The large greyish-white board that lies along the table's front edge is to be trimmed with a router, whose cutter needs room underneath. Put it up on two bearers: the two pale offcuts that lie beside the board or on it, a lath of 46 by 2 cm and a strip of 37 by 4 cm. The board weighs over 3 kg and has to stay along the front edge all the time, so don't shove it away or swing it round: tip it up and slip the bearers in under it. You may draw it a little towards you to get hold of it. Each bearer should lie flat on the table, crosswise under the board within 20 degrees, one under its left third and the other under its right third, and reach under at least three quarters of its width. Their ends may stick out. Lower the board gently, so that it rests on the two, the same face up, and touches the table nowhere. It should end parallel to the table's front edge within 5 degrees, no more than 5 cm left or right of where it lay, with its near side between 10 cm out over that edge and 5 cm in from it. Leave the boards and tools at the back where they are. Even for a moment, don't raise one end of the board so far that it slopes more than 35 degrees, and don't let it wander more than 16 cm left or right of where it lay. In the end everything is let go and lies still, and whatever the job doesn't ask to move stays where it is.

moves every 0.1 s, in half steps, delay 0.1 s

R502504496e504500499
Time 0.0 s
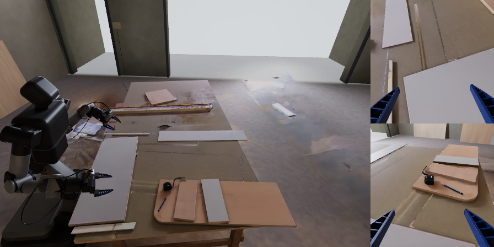C533 R388740456589530534535502406102e261727446 L351739612581558487482503402102e242729599

R513518490500502504500e515502496
R527538475497504510500e531504492
R538554466494504513500e548504488
R550566458496506516500e560502487
R557572451496508520500e570500485
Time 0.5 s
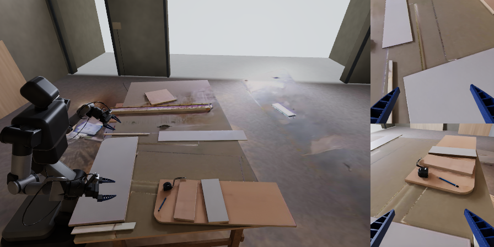C533 R393749450587538530532502405102e268727445 L351739612581558487482503402102e242729599

R559578445493510523500e580496486
R561576443491510523500e588490487
R560576443493510525500e592484487
R556570442493510525500e594478488
R550560442493510525500e594472492
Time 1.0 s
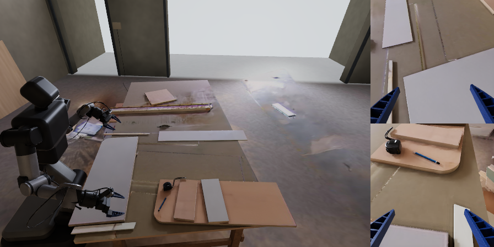C533 R407770436579558519522502403102e288725441 L351739612581558487482503402102e242729599

R541552447495510528500e592466493
R534540450495512526500e585460495
R528530455495510524500e575458495
R519524464495508522500e567460498
R514514471498508518500e557462499
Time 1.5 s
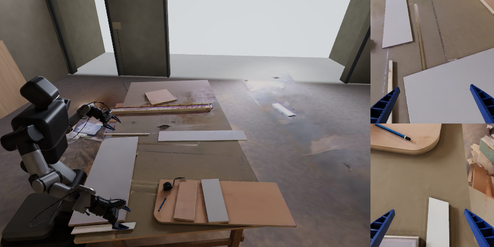C533 R415782423565576509513500401102e308717440 L351739612581558487482503402102e242729599

R509508479498506514500e544468499
R504504484499504510500e532474500
R503502490499504506500e518484500
R503500494e508492499
hold
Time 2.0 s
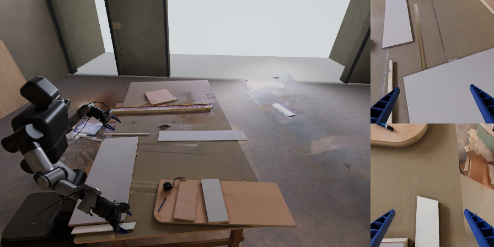C533 R416784419557582505509500400102e317711440 L351739612581558487482503402102e242729599

hold
hold
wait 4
R500504500500500500465
R500510502500500500465
R498514504500498500478
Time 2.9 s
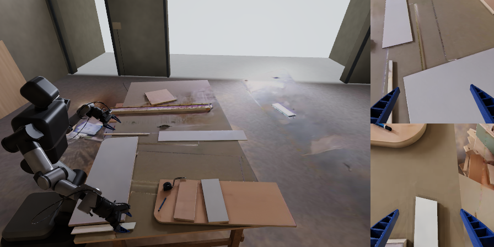C533 R416785418557582505508500400081e317710440 L351739612581558487482503402102e242729599

R497514506500498500495
R499514506
R499516506
R499516508
R499516508
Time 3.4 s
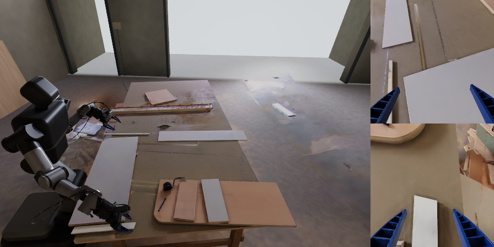C533 R416788418558582504509499400068e318710440 L351739612581558487482503402102e242729599

R499516508
R499516508
R499516508
R499514508
R499514508
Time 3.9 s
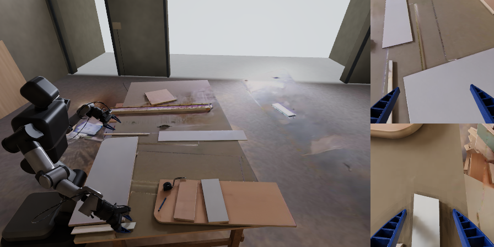C533 R416791419557582505509499400068e320709441 L351739612581558487482503402102e242729599

R499516508
R499516508
R497512506
R500500500500500500500
R500500500
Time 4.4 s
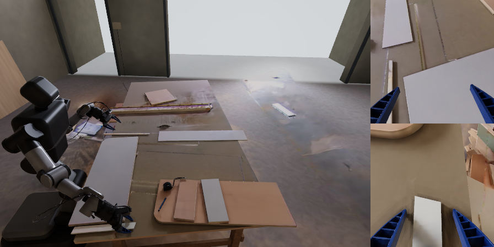C533 R417793419558581505509499400067e321708442 L351739612581558487482503402102e242729599

hold
hold
hold
hold
R500502500500500500460
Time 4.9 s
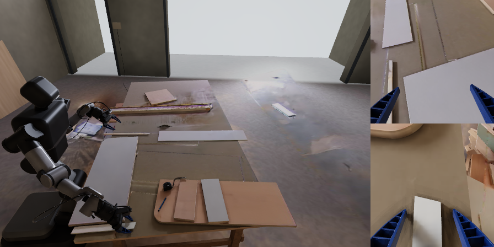C533 R417793419558581505509499400067e321708442 L351739612581558487482503402102e242729599

R500502500500500500460
R498502500500500500460
R498500500500500500462
R498500500500500500462
R500500502500500500462
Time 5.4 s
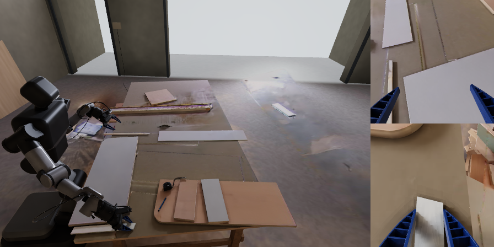C533 R417793419558581504509499400038e321708441 L351739612581558487482503402102e242729599

R495498491
R488496480502498502490
R471496474
R459496473
R442500481
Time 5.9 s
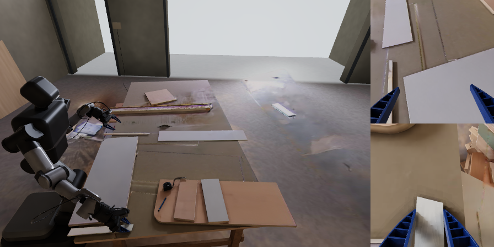C533 R413792416557582506510500400038e318709440 L351739612581558487482503402102e242729599

R431500487
R427500489
R455500492
R454500494
R442498497
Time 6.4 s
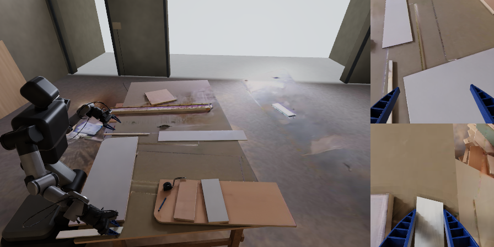C533 R398792413557582505510500400038e301719437 L351739612581558487482503402102e242729599

R434502494
R466500496500500500516
R490498499500500500516
R500498502500500500514
hold
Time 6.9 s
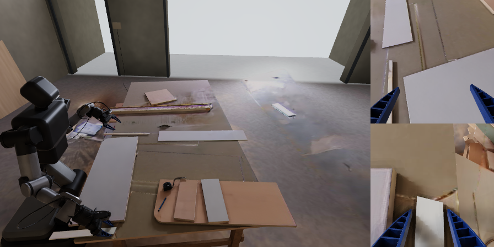C533 R389793412557582505510500400052e292722437 L351739612581558487482503402102e242729599

hold
hold
hold
R472470499499500506509
R444440495501500512509
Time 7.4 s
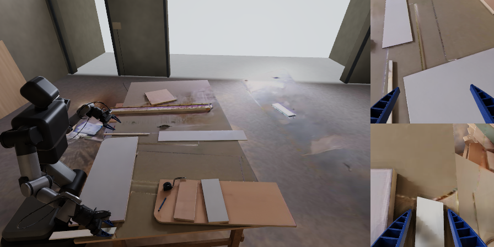C533 R388792413556582506510500400054e291722437 L351739612581558487482503402102e242729599

R445446485497498510519
R460470485495500505515
R467486492497500506509
R473488493e476488479
R479488493500500504500e477486475
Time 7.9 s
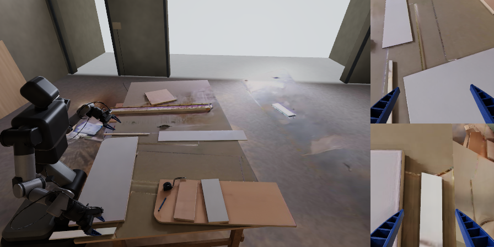C533 R377783411550586505510500400075e283722434 L351739612581558487482503402102e242729599

R481494494
R488494497
R488494497
R488492497500500502500e485484478
R488492497e485480474
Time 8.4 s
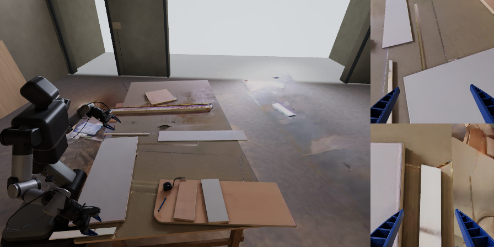C533 R373782411548587505510501400075e280720430 L351739612581558487482503402102e242729599

R487496494498500504500
R492498497
hold
R502498496
hold
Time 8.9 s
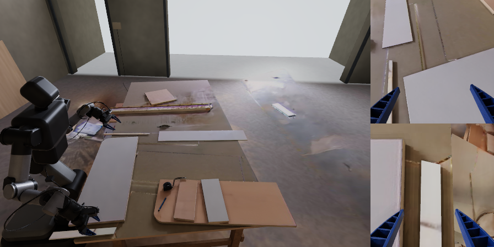C533 R371781410547588505509501400075e277718428 L351739612581558487482503402102e242729599

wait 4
R490502499e490500499
R466508496e468500498
R433516492e440496499
R401522488502500502500e415492502
R377522485503500504500e397484503
R363514483501502506500e386472508
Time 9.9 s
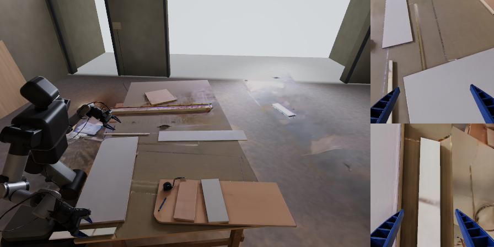C533 R357784409546588506510501401075e264716427 L351739612581558487482503402102e242729599

R357502482499504506500e381460513
R361492487e385452518
R372484488498502504500e397446519
R390482490495502505500e415446520
R418480496e437456516
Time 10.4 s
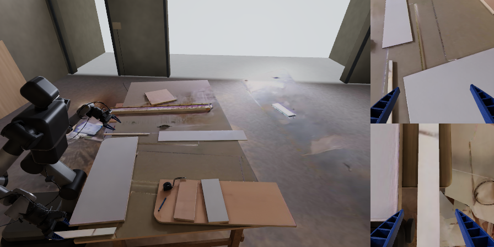C533 R325783406544590505509501400075e239707430 L351739612581558487482503402102e242729599

R450486498e462472511
R478494499e485488506
R494498501
hold
hold
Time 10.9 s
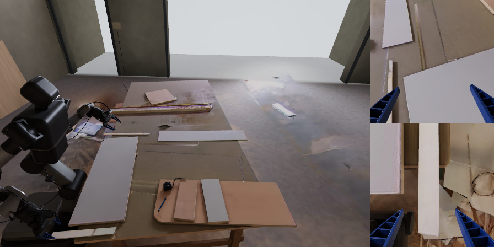C533 R316781405542590504509500400075e232701433 L351739612581558487482503402102e242729599

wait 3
R500530500500502502494
R500554500500502502494
R499550506
R500540504502500500491
R500538502500500500492
R498532502500500500495
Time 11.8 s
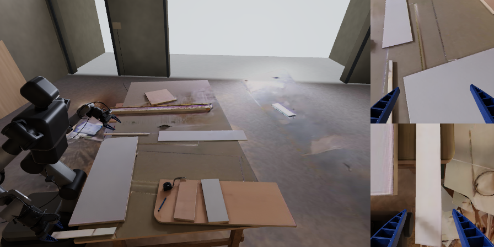C533 R317790405542591503508500400065e233705434 L351739612581558487482503402102e242729599

R500516504502500500460
R500506502502500500460
R500502502500500500460
R500502500500500502460
R500502500500500502460
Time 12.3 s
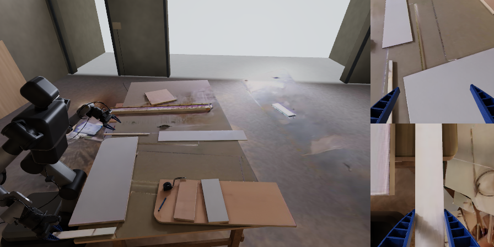C533 R316793405543590503508500400040e234706435 L351739612581558487482503402102e242729599

R500502500500500500460
R490500503500500500490
R481500506500498502490
R479498507
R483498506
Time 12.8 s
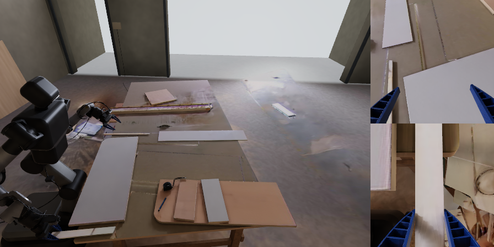C533 R314793406542591503509500400040e233705435 L351739612581558487482503402102e242729599

R485498504
R487498504
R488496502500498500490
R490496503
R494496499
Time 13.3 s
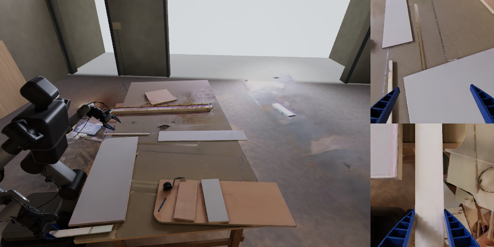C533 R311793407541591504510500401040e231704437 L351739612581558487482503402102e242729599

hold
hold
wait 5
L499504494498502500500e498500500
L495514477496508501500e492496501
L488530454489516505500e482492500
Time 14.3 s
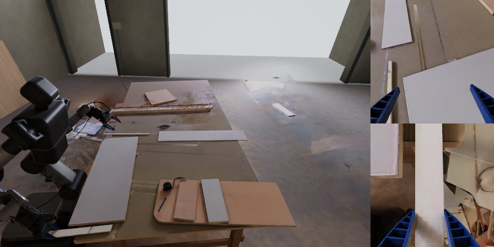C533 R310792407541591504510500401040e230704437 L351739611580558485480503402102e241729599

L480544435483522506500e474488501
L470552420477524507500e466484500
L457556406471526508500e458480499
L444556396465526510500e454476500
L434554397458522511500e450472498
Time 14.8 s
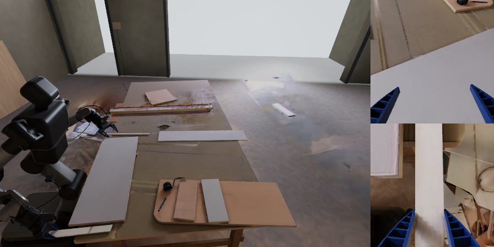C533 R310792407541591504510500401040e230704437 L344750591572555458461483410102e234725599

L426550400454516510500e448468498
L421544409452510512500e446464495
L417540419452502516500e448460496
L419536436451494518500e448458494
L418536447453486520500e451456492
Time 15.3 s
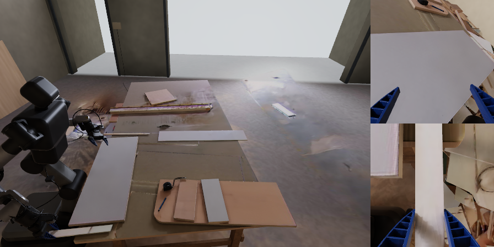C533 R310792407541591504510500401040e230704437 L326759568563537432456445429102e221717598

L420540462459480521500e453454492
L421542470465478524500e457454493
L424544478470476527500e463456491
L427542485474476527500e469458492
L431540491481478526500e473464493
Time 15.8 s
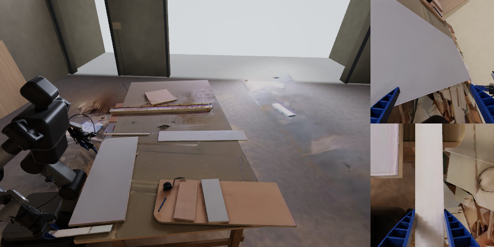C533 R310792407541591504510500401040e230704437 L308768560571527434480418446102e211706596

L440536495485482520500e478470495
L454528496490488517500e486478496
L470518496495494511500e492486497
L486508498e496494500
L494504499
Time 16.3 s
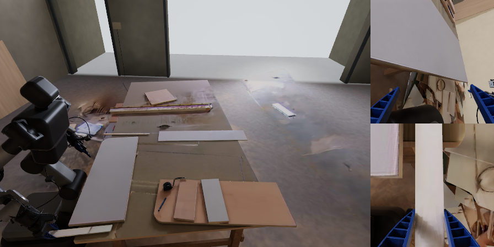C533 R310792407541591504510500401040e230704437 L297775559574530440498412453102e207701594

hold
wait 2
L506512503e506510501
L525540507e526538505
L553568511e551568512
L571578511e569582515
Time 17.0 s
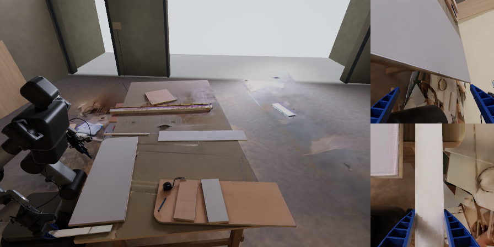C533 R310792407541591504510500401040e230704437 L299781560574531440499412453102e210705595

L574568507e571572513
L556544503e551548508
L528518499e524522503
L508502499
hold
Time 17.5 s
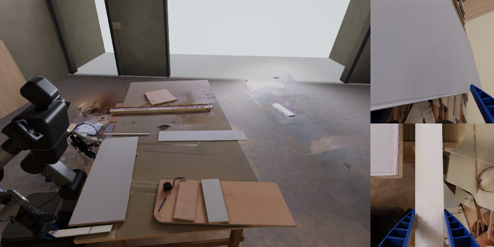C533 R310792407541591504510500401040e230704437 L311793562574531440499412453102e222718598

hold
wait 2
L512496498500498500473
L525492497500498500473
L517492496498500498460
L506496499500500498460
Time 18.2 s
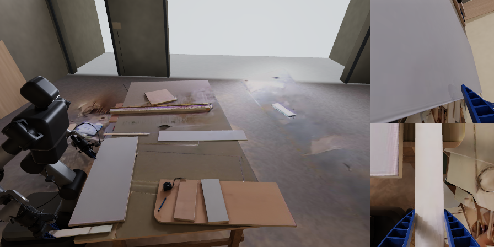C533 R310792407541591504510500401040e230704437 L313792562575531441499412453071e222718598

L500502502500500500460
L500500502500500500460
L500504504502500500463
L500504504502500500463
L500504504502500500463
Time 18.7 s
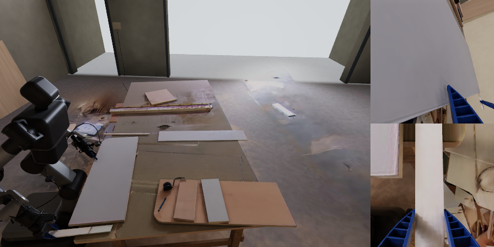C533 R310792407541591504510500401040e230704437 L314791561575530440498411454037e222718598

L500490504501500506490
L501476504501500512490
L504454502500500514490
L506436497496502514490
L509430495496502516490
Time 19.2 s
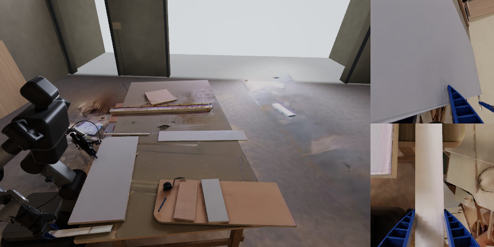C533 R310792407541591504510500401040e230704437 L314787562572538442509412454038e220712605

L511428493496502518490
L511436491496504514490
L511444489497504512490
L507464489498504504490
L506478487498506498490
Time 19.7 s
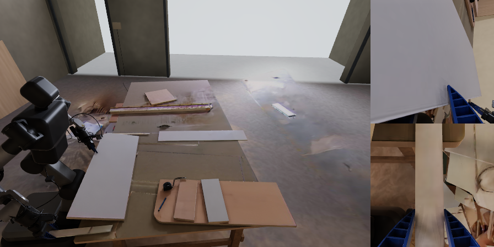C533 R310792407541591504510500401040e230704437 L316775564566548442523414455037e223699624

L502486486498506498490
L502486486498504498490
L502486486499504496490
L501488488497504496490
L501488488
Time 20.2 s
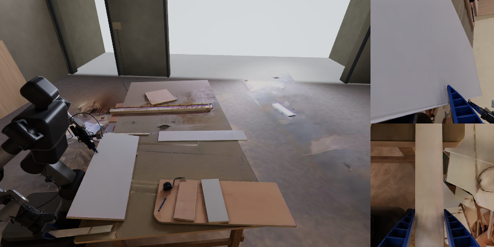C533 R310792407541591504510500401040e230704437 L316774563565547441522413455037e224698625

L502494496
L502496498
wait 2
R499502510
R496502520500502502490
R497504528
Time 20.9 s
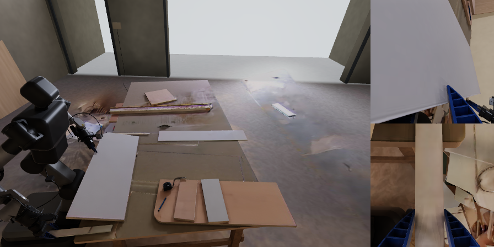C533 R310792408541591504510500400040e230704438 L316773562565546440521413456036e224699625

R498502532
R500502534
R500502532
R500502532
R500502532
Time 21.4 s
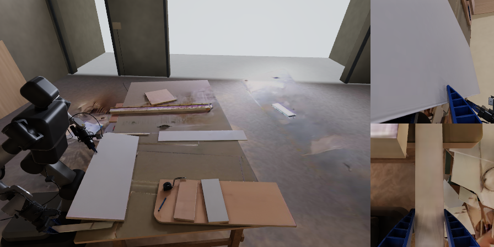C533 R310793415541591503509499400040e228705442 L316773562565546440521413456036e224699625

R501500524
R501500524e494492499
R501502526e492490499
R500502532
R500500532
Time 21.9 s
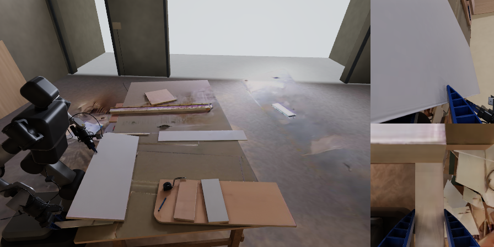C533 R310793422541591503509500400040e226704444 L316773562565546440521413456036e224699625

R500500532
R500502532
R501502524e495490493
R501500524e495486489
R499500526
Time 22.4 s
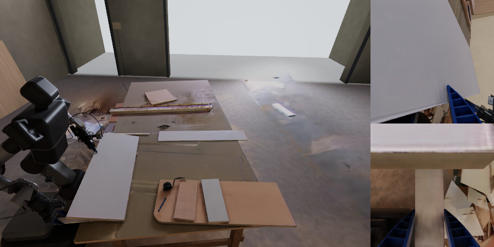C533 R311793428541591503509500400040e225704447 L316773562565546440521413456036e224699625

R500500532
R500502534
R502502532e496494500
R502502532e497492494
R499500524
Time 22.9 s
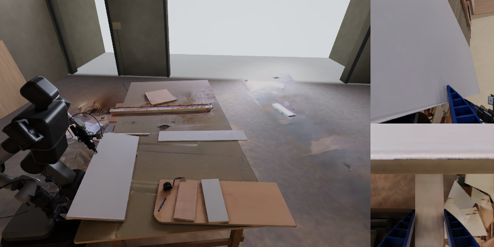C533 R311793436541591503509500400040e224704448 L316773562565546440521413456036e223699624

R499500512 L498512500500500496490
L494524499501500492490
Re500490482 L490534501501500492490
Re500488480 L490534501501500492490
L490532501501500492490
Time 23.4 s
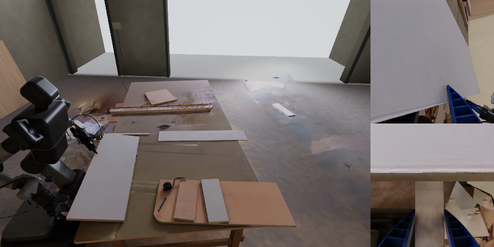C533 R311793438541591504509500400040e224702447 L316777562568542440515412455035e220704617

L490530501501500492490
L490522501
L492520501500500498490
L492524501500500496490
L492526501502500496490
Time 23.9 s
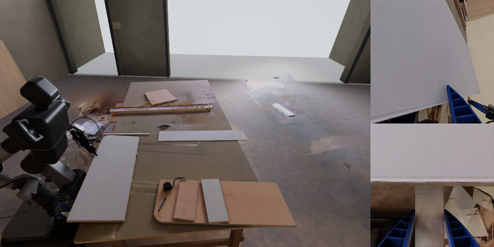C533 R311793438541591504510500400040e224702446 L315782562571538440509411455035e219709608

Re500490484 L492524501502500496490
Re500490482 L494522501
L494522501500502498490
L494520501500502496490
L492518501
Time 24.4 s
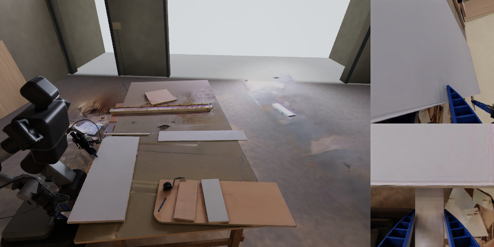C533 R311793438541591504509500400040e224701444 L315785562572535440505411454035e219713604

L492516501502500498490
L492516499
L492516499502500498490
L492518499
L492518499500502500490
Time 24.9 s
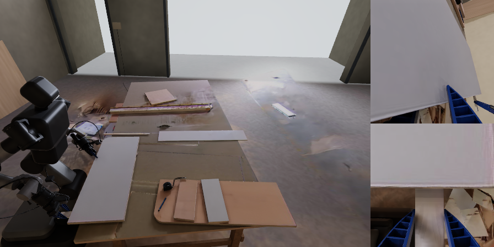C533 R311793438541591504509500400040e224701444 L315788562574533441502411454035e220715601

L492518499500502498490
L492514499
L492512499
L492514499500502500490
L492516499500502498490
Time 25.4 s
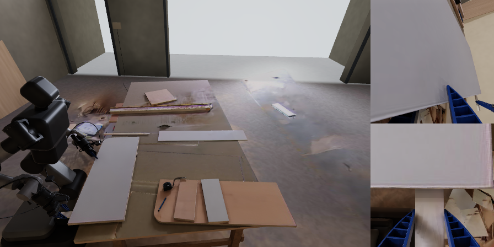C533 R311793438541591504509500400040e224701444 L315790562574531441500411454035e221717599

L492514499
L492510499
L492510499
L492510499
L492510499
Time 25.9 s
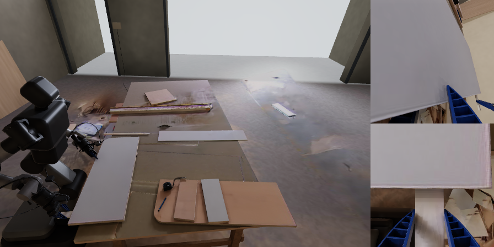C533 R311793438541591504509500400040e224701444 L315790562574529440498411454035e222718598

L492510499
L492510499
L494508499
L494508499
R500500500500500500529 L494508499502500502540
R500500500500500500529 L494508499502500502540
R500500500500500500525 L494508501502500502540
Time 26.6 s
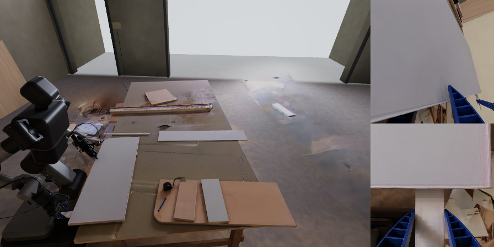C533 R311793438541591504510500400052e224701443 L315791561574530440498411454050e222718598

R500500498500500500507 L494506501500498502525
L494506501500498502510
L496502501
hold
hold
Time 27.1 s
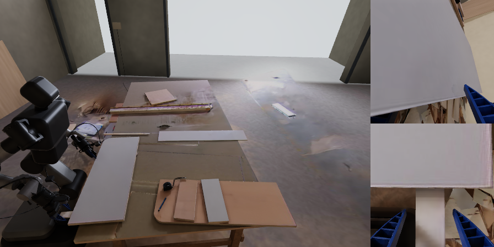C533 R311793438540591504510500400068e223700443 L314792561574530440499412453085e221716598

hold
R494474499 L462474497
R488448499 L426448493
R485434536517502496519 L438432527515504508500
R487434575533502494519 L474422561531506512500
R485434587535502492512 L503414575539508511479
R485434587535504492500 L509418570539508513479
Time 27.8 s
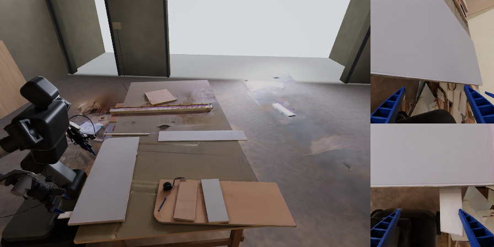C533 R309780448544588518508516402086e219691442 L304777569571543444503419442080e211698606

R485436571537504495500 L515416570539510511488
R488438551537504495500 L516414568537510511500
R492466519519502496500 L507450537521508507500
R492494499 L498484504506506503500
hold
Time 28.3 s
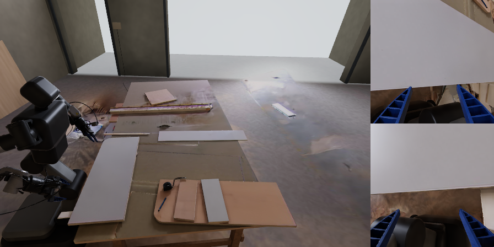C533 R307766462549578539507541409087e215679441 L308760584564562454506437422064e219670631

hold
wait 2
L501506504502502500500e503502504
L504522519508508501500e515510512
L509544543516518504500e531518524
L517560575523522509500e546522534
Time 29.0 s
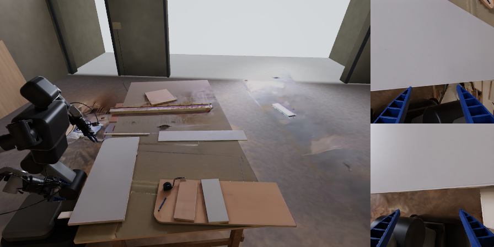C533 R307767462549578539507540409087e215679441 L308763586561565454503440420064e222670633

L531566611533522510500e560522540
L547562643541520511500e567518541
L563548673549514512500e572512539
L576526695553506511500e572506533
L582500700551498508500e567500529
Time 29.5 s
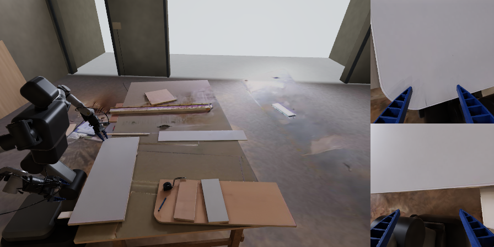C533 R307767462549578539507540409087e215679441 L316778620545584471496469405064e236674642

L578478683546492506500e558496521
L565466645536490502500e544494516
L541472590522494499500e527494507
L520486537508498499500e510498503
L505498509
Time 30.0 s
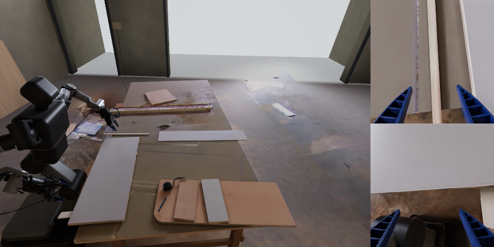C533 R307767462549578539507540409087e215679441 L330774655542591500502499400064e247674646

hold
hold
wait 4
L497526508502498498500e495528495
L498578504e494584483
L500596486498500502500e503598478
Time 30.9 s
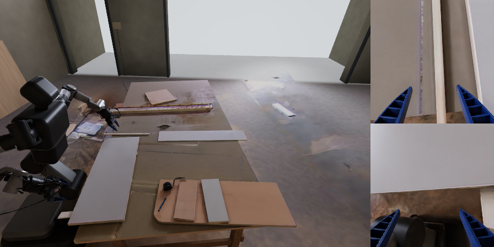C533 R307767462549578539507540409087e215679441 L331778657543590502502501400064e247677646

L506554481e508554487
L511510493
L504498500
hold
hold
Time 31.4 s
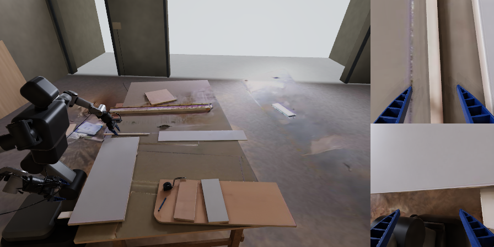C533 R307767462549578539507540409087e215679441 L331788655542591501502500400064e248688643

L500504500
L500506500
L500508500
L500508500
L500510500
L502510500
L502510500
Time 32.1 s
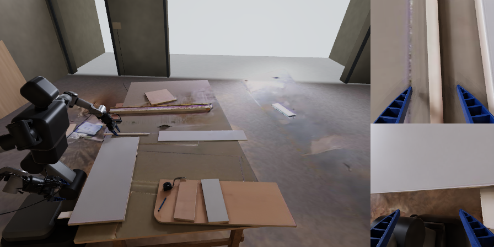C533 R307767462549578539507540409087e215679441 L331790655542591501502500400064e248689643

L502508500
L502508500
L500500500
L500500500
hold
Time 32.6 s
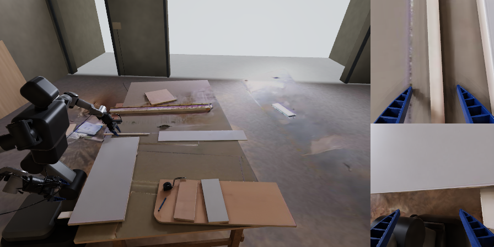C533 R307767462549578539507540409087e215679441 L332791655542591501502500400064e249691643

hold
hold
hold
L498500500500500500460
L498500500500500500460
L498500500500500500460
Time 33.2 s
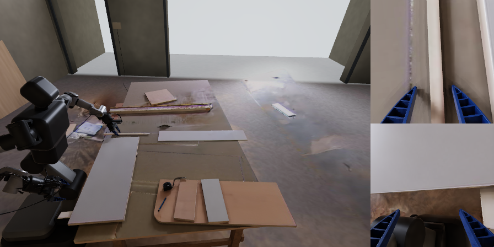C533 R307767462549578539507540409087e215679441 L332791655542591501502500400041e249691643

L500500500500500500469
L500500500500500500481
L500500500500500500482
L500500500500500500483
L500500500500500500483
L479460491500492498490
L456418482500486498490
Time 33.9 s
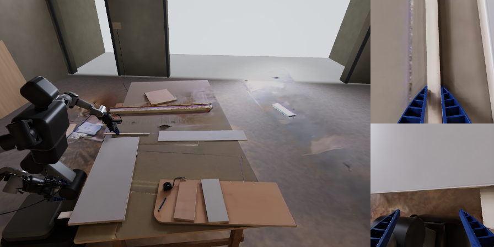C533 R307767462549578539507540409087e215679441 L331790655542591501504500400018e248690643

L467440492502494500490
L486482500
hold
L502496500
L502498500
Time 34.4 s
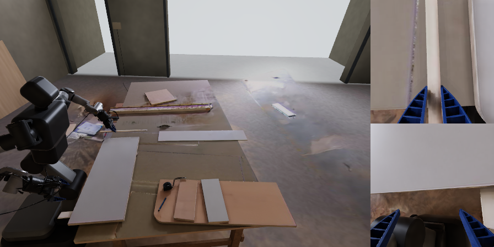C533 R307767462549578539507540409087e215679441 L326781653542591503508500400018e242681643

L504498502
hold
hold
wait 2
L483508490e485506492
L442526467494502501490e449518473
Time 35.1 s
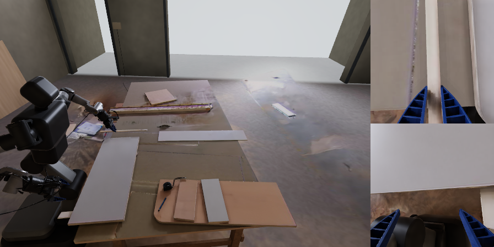C533 R307767462549578539507540409087e215679441 L326781653542591504508500400018e240681642

L391542440490502501490e404526446
L359538438494498499490e377520418
L353520451500496500490e375504402
L374502472504494500490e397488407
L417492488506494501490e436486434
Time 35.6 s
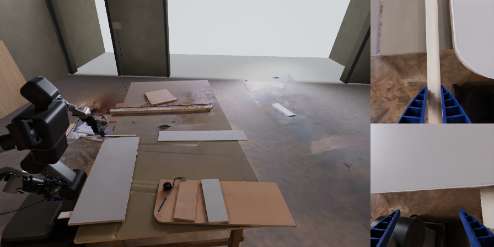C533 R307767462549578539507540409087e215679441 L298788641542591501507498400018e219685628

L464494496e471492470
L494496499
hold
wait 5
R500504502502500500500e502504498
R495516509508500503500e504514499
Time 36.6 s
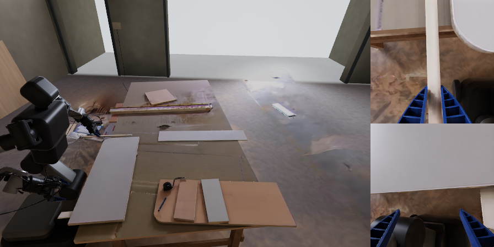C533 R307767462549578539507541409087e215680441 L290787640542591504509500400018e212683620

R492532519518500504500e508530499
R490544531526502503500e512542501
R491550541532502502500e518550504
R491552553536502500500e522558505
R499550558539504497500e528562505
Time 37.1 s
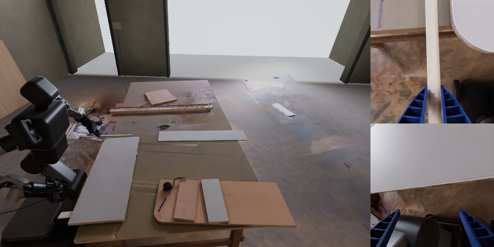C533 R305775470548569554507558419087e218688441 L290787640542591504509500400018e212683620

R504546563541504495500e532564506
R510542564539506493500e537566507
R517536559535508492500e537562509
R516530552531508492500e537556511
R517526542527508491500e537550509
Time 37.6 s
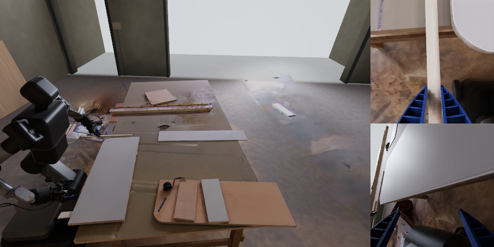C533 R307784485556544570509581442087e226703443 L290787640542591504509500400018e212683620

R516522534521506495500e533540508
R513518524515504496500e525530507
R508510515508504497500e516518504
R501506506e506506501
R500504502
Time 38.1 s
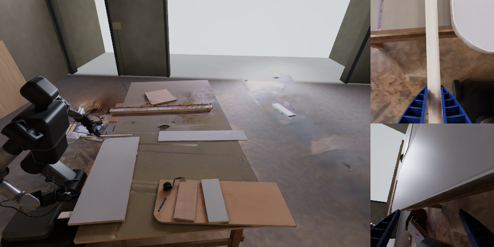C533 R311788491561531573510588454087e232711445 L290787640542591504509500400018e212683620

R500502500
hold
hold
R528508501500500500488
R556516501500500500488
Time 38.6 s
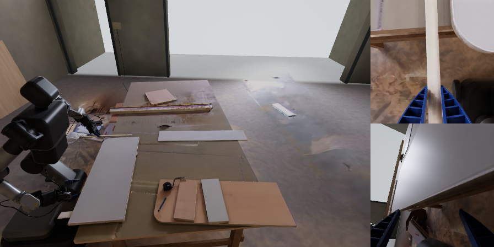C533 R311788491562531572510588454085e233711445 L290787640542591504509500400018e212683620

R573518499498498500493
R549514498
R520504500500498500460
R500504500500500500460
R498502500500500500460
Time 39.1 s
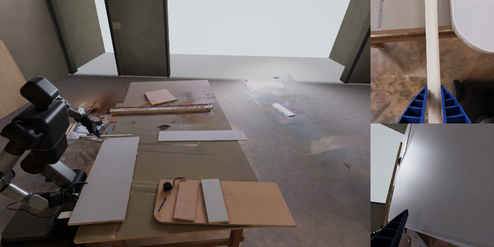C533 R322791491561531573510588454053e240716443 L290787640542591504509500400018e212683620

R500500500500500500460
R500502498500500500460
R500502498500500500460
R500502498500500500460
R502488498499500506490
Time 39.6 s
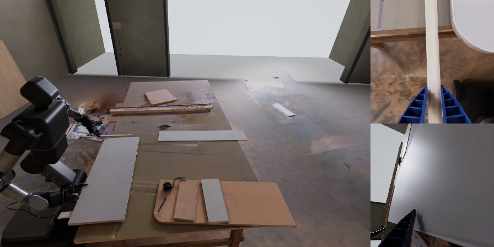C533 R322791491561531573510588454040e239715442 L290787640542591504509500400018e212683620

R502472498499500512490
R504450500496498514490
R508436503498498516490
R510430503498498516490
R511428505498496516490
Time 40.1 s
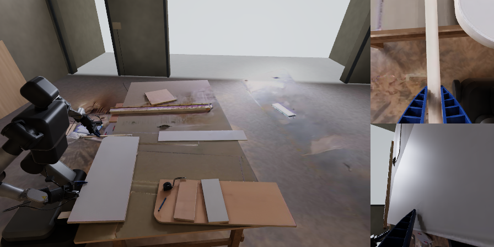C533 R323783490557541571496588453040e237708434 L290787640542591504509500400018e212683620

R511434507500496514490
R511442509501496512490
R507464511501496504490
R503480510
R499488510
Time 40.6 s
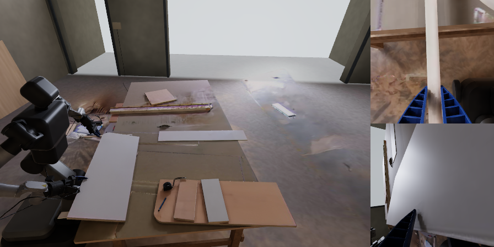C533 R325773490552548570486586451040e240697421 L290787640542591504509500400018e212683620

R499488510
R499490510e507496493
R501490510
R501492508
R501494506
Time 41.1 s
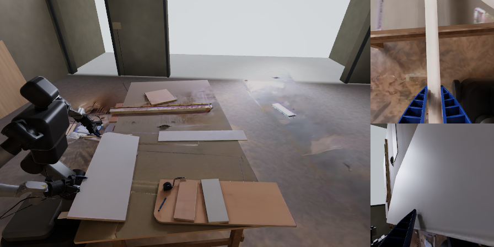C533 R325772490552547571487587452039e241696420 L290787640542591504509500400018e212683620

hold
hold
hold
hold
hold
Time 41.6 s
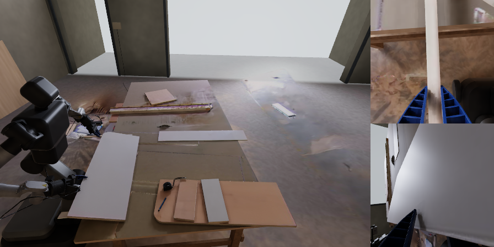C533 R325772491552547572488587452039e241696420 L290787640542591504509500400018e212683620

L507508495
L513518490
L520522486
L513516492
L510506483
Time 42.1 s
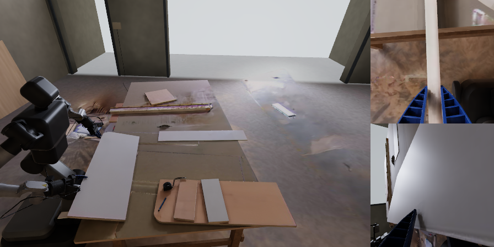C533 R325772491552547572488587452039e241696420 L293789638542591504509500400018e212687619

L505504474
L510502467
L510500469
L510500469
L510500471
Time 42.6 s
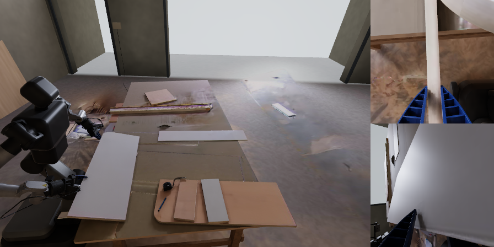C533 R325771491552547572488587452039e241696420 L294790633542591504509500400018e211691616

L510502469
L510502469
L510500467
L510500469
L510500469
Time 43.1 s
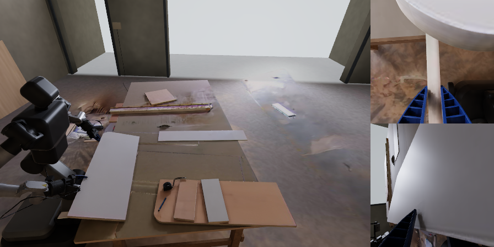C533 R325771491552547572488587452039e241696420 L296790626542591504509500400018e211695611

L508502469
L510500469
L510500469
L510500467
L510502467
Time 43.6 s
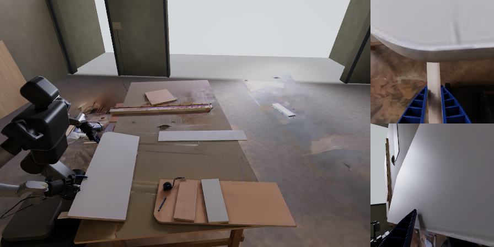C533 R325771491552547572488587452038e241697420 L298790619542591504509500400017e210699607

L510500467
L510500469
R498512500500500496490 L506500481
R494524499499500492490 L503500492
R492532497501500490490
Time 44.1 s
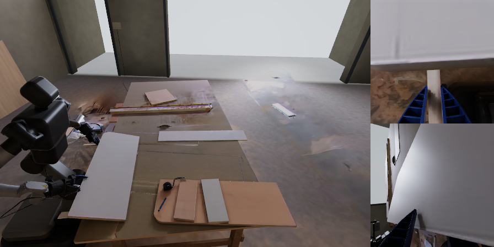C533 R325772491553546572490587452038e240698422 L300790613542591504509500400017e210702603

R491534495501500490490
R493532495499500492490
R493530495499500492490
R495522495
R495522495500500496490
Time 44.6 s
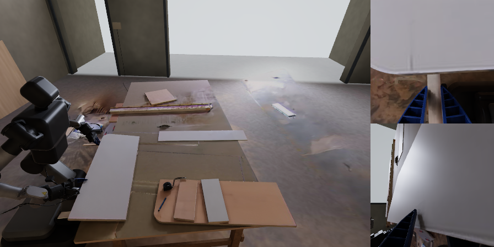C533 R324779491556540572498588453038e237705431 L300790613542591504509500400017e210702603

R495524495501500494490
R494524497501502494490
R494522497
R494520497500500498490
R495520495499500496490
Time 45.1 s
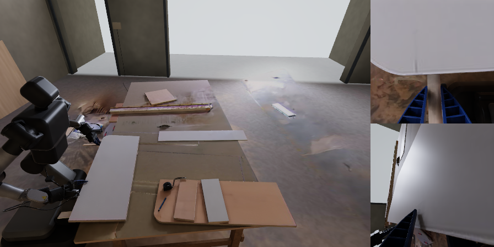C533 R323783491558537573502589454038e237709435 L300790612542591504509500400018e210702603

R494518497
R492518497498500498490
R492518497500500498490
R492518497500500498490
R492516497
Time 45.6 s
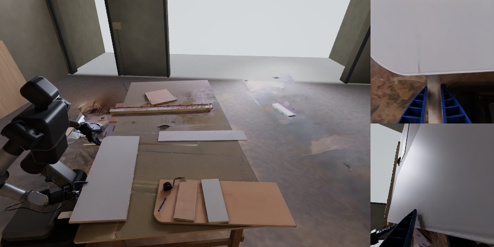C533 R323785491560534573506588454038e238712438 L300790612542591504509500400018e210702603

R492516497500500498490
R492516497
R492516497498500498490
R492514497
R492514497
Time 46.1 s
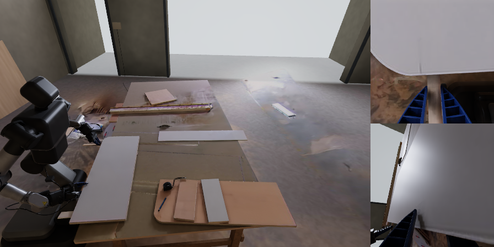C533 R323787491561532573508588454038e239714440 L300790612542591504509500400018e210702603

R492516497500500498490
R492518497
R492516497
R492512497
R492510497
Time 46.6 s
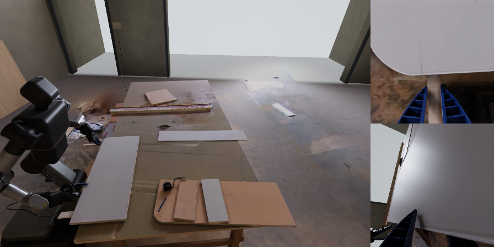C533 R323789491561530573511588455038e240715442 L300790612542591504509500400018e210702603

R492510497
R492510497
R492510497
R494510497
R494510497
R494508497
R494508497 L502506500
R494508497 L502512500
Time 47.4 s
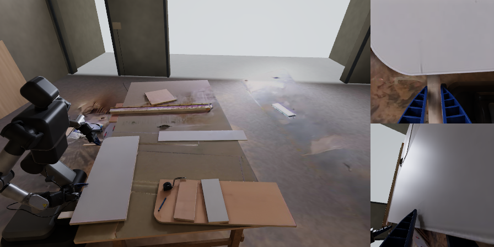C533 R323789491561530573510589455037e240716442 L300791612542591504509500400018e210702603

R494506497498500500540 L502510500500498502531
R496502498498500500540 L502504500500498502531
R496502498500500500540 L498504500500500502524
R500498502502500500523 L492504499500500502505
R502498500500500500508 L492504501
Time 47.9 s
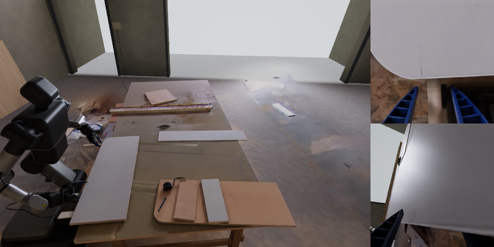C533 R322790491561531573510588454080e240716442 L301791612542591504509500400047e211703603

L492504501
L494504501
L494504501
L496502500
R460474497 L494470499
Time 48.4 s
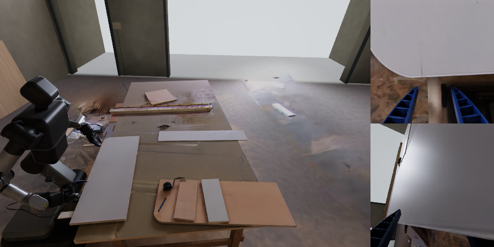C533 R323790491562531572510588454084e238714442 L300792613541591504509500400047e211702603

R424448495 L492440499
R434424476 L494424530
R469408460 L493422558
R492440471 L496452548
R497482490 L500484518
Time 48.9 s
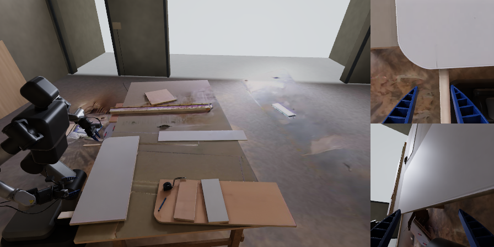C533 R311775486561531573510588454084e228702439 L298777618541591503509499400047e208693609

hold
hold
hold
hold
hold
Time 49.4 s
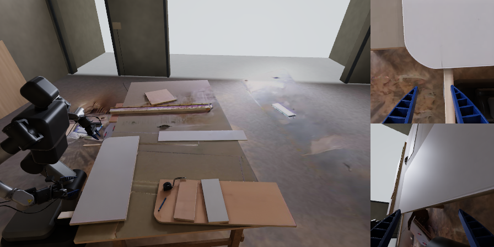C533 R311774486561531573510588454084e227701439 L298776619541591504509500400047e208692610

hold
hold
hold
hold
hold
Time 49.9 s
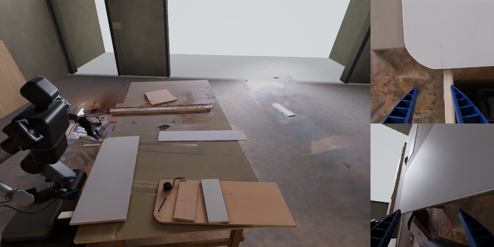C533 R311774486561531573510588454084e227701438 L298776619541591504509500400047e208692610

hold
hold
hold
hold
hold
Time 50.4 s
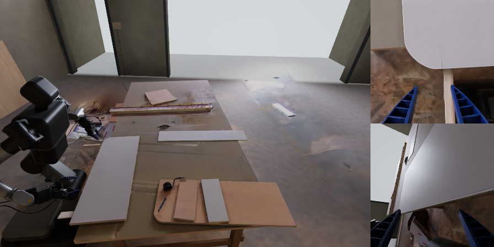C533 R311774486561531573510588454084e227701438 L298776619541591504509500400047e208692610

done
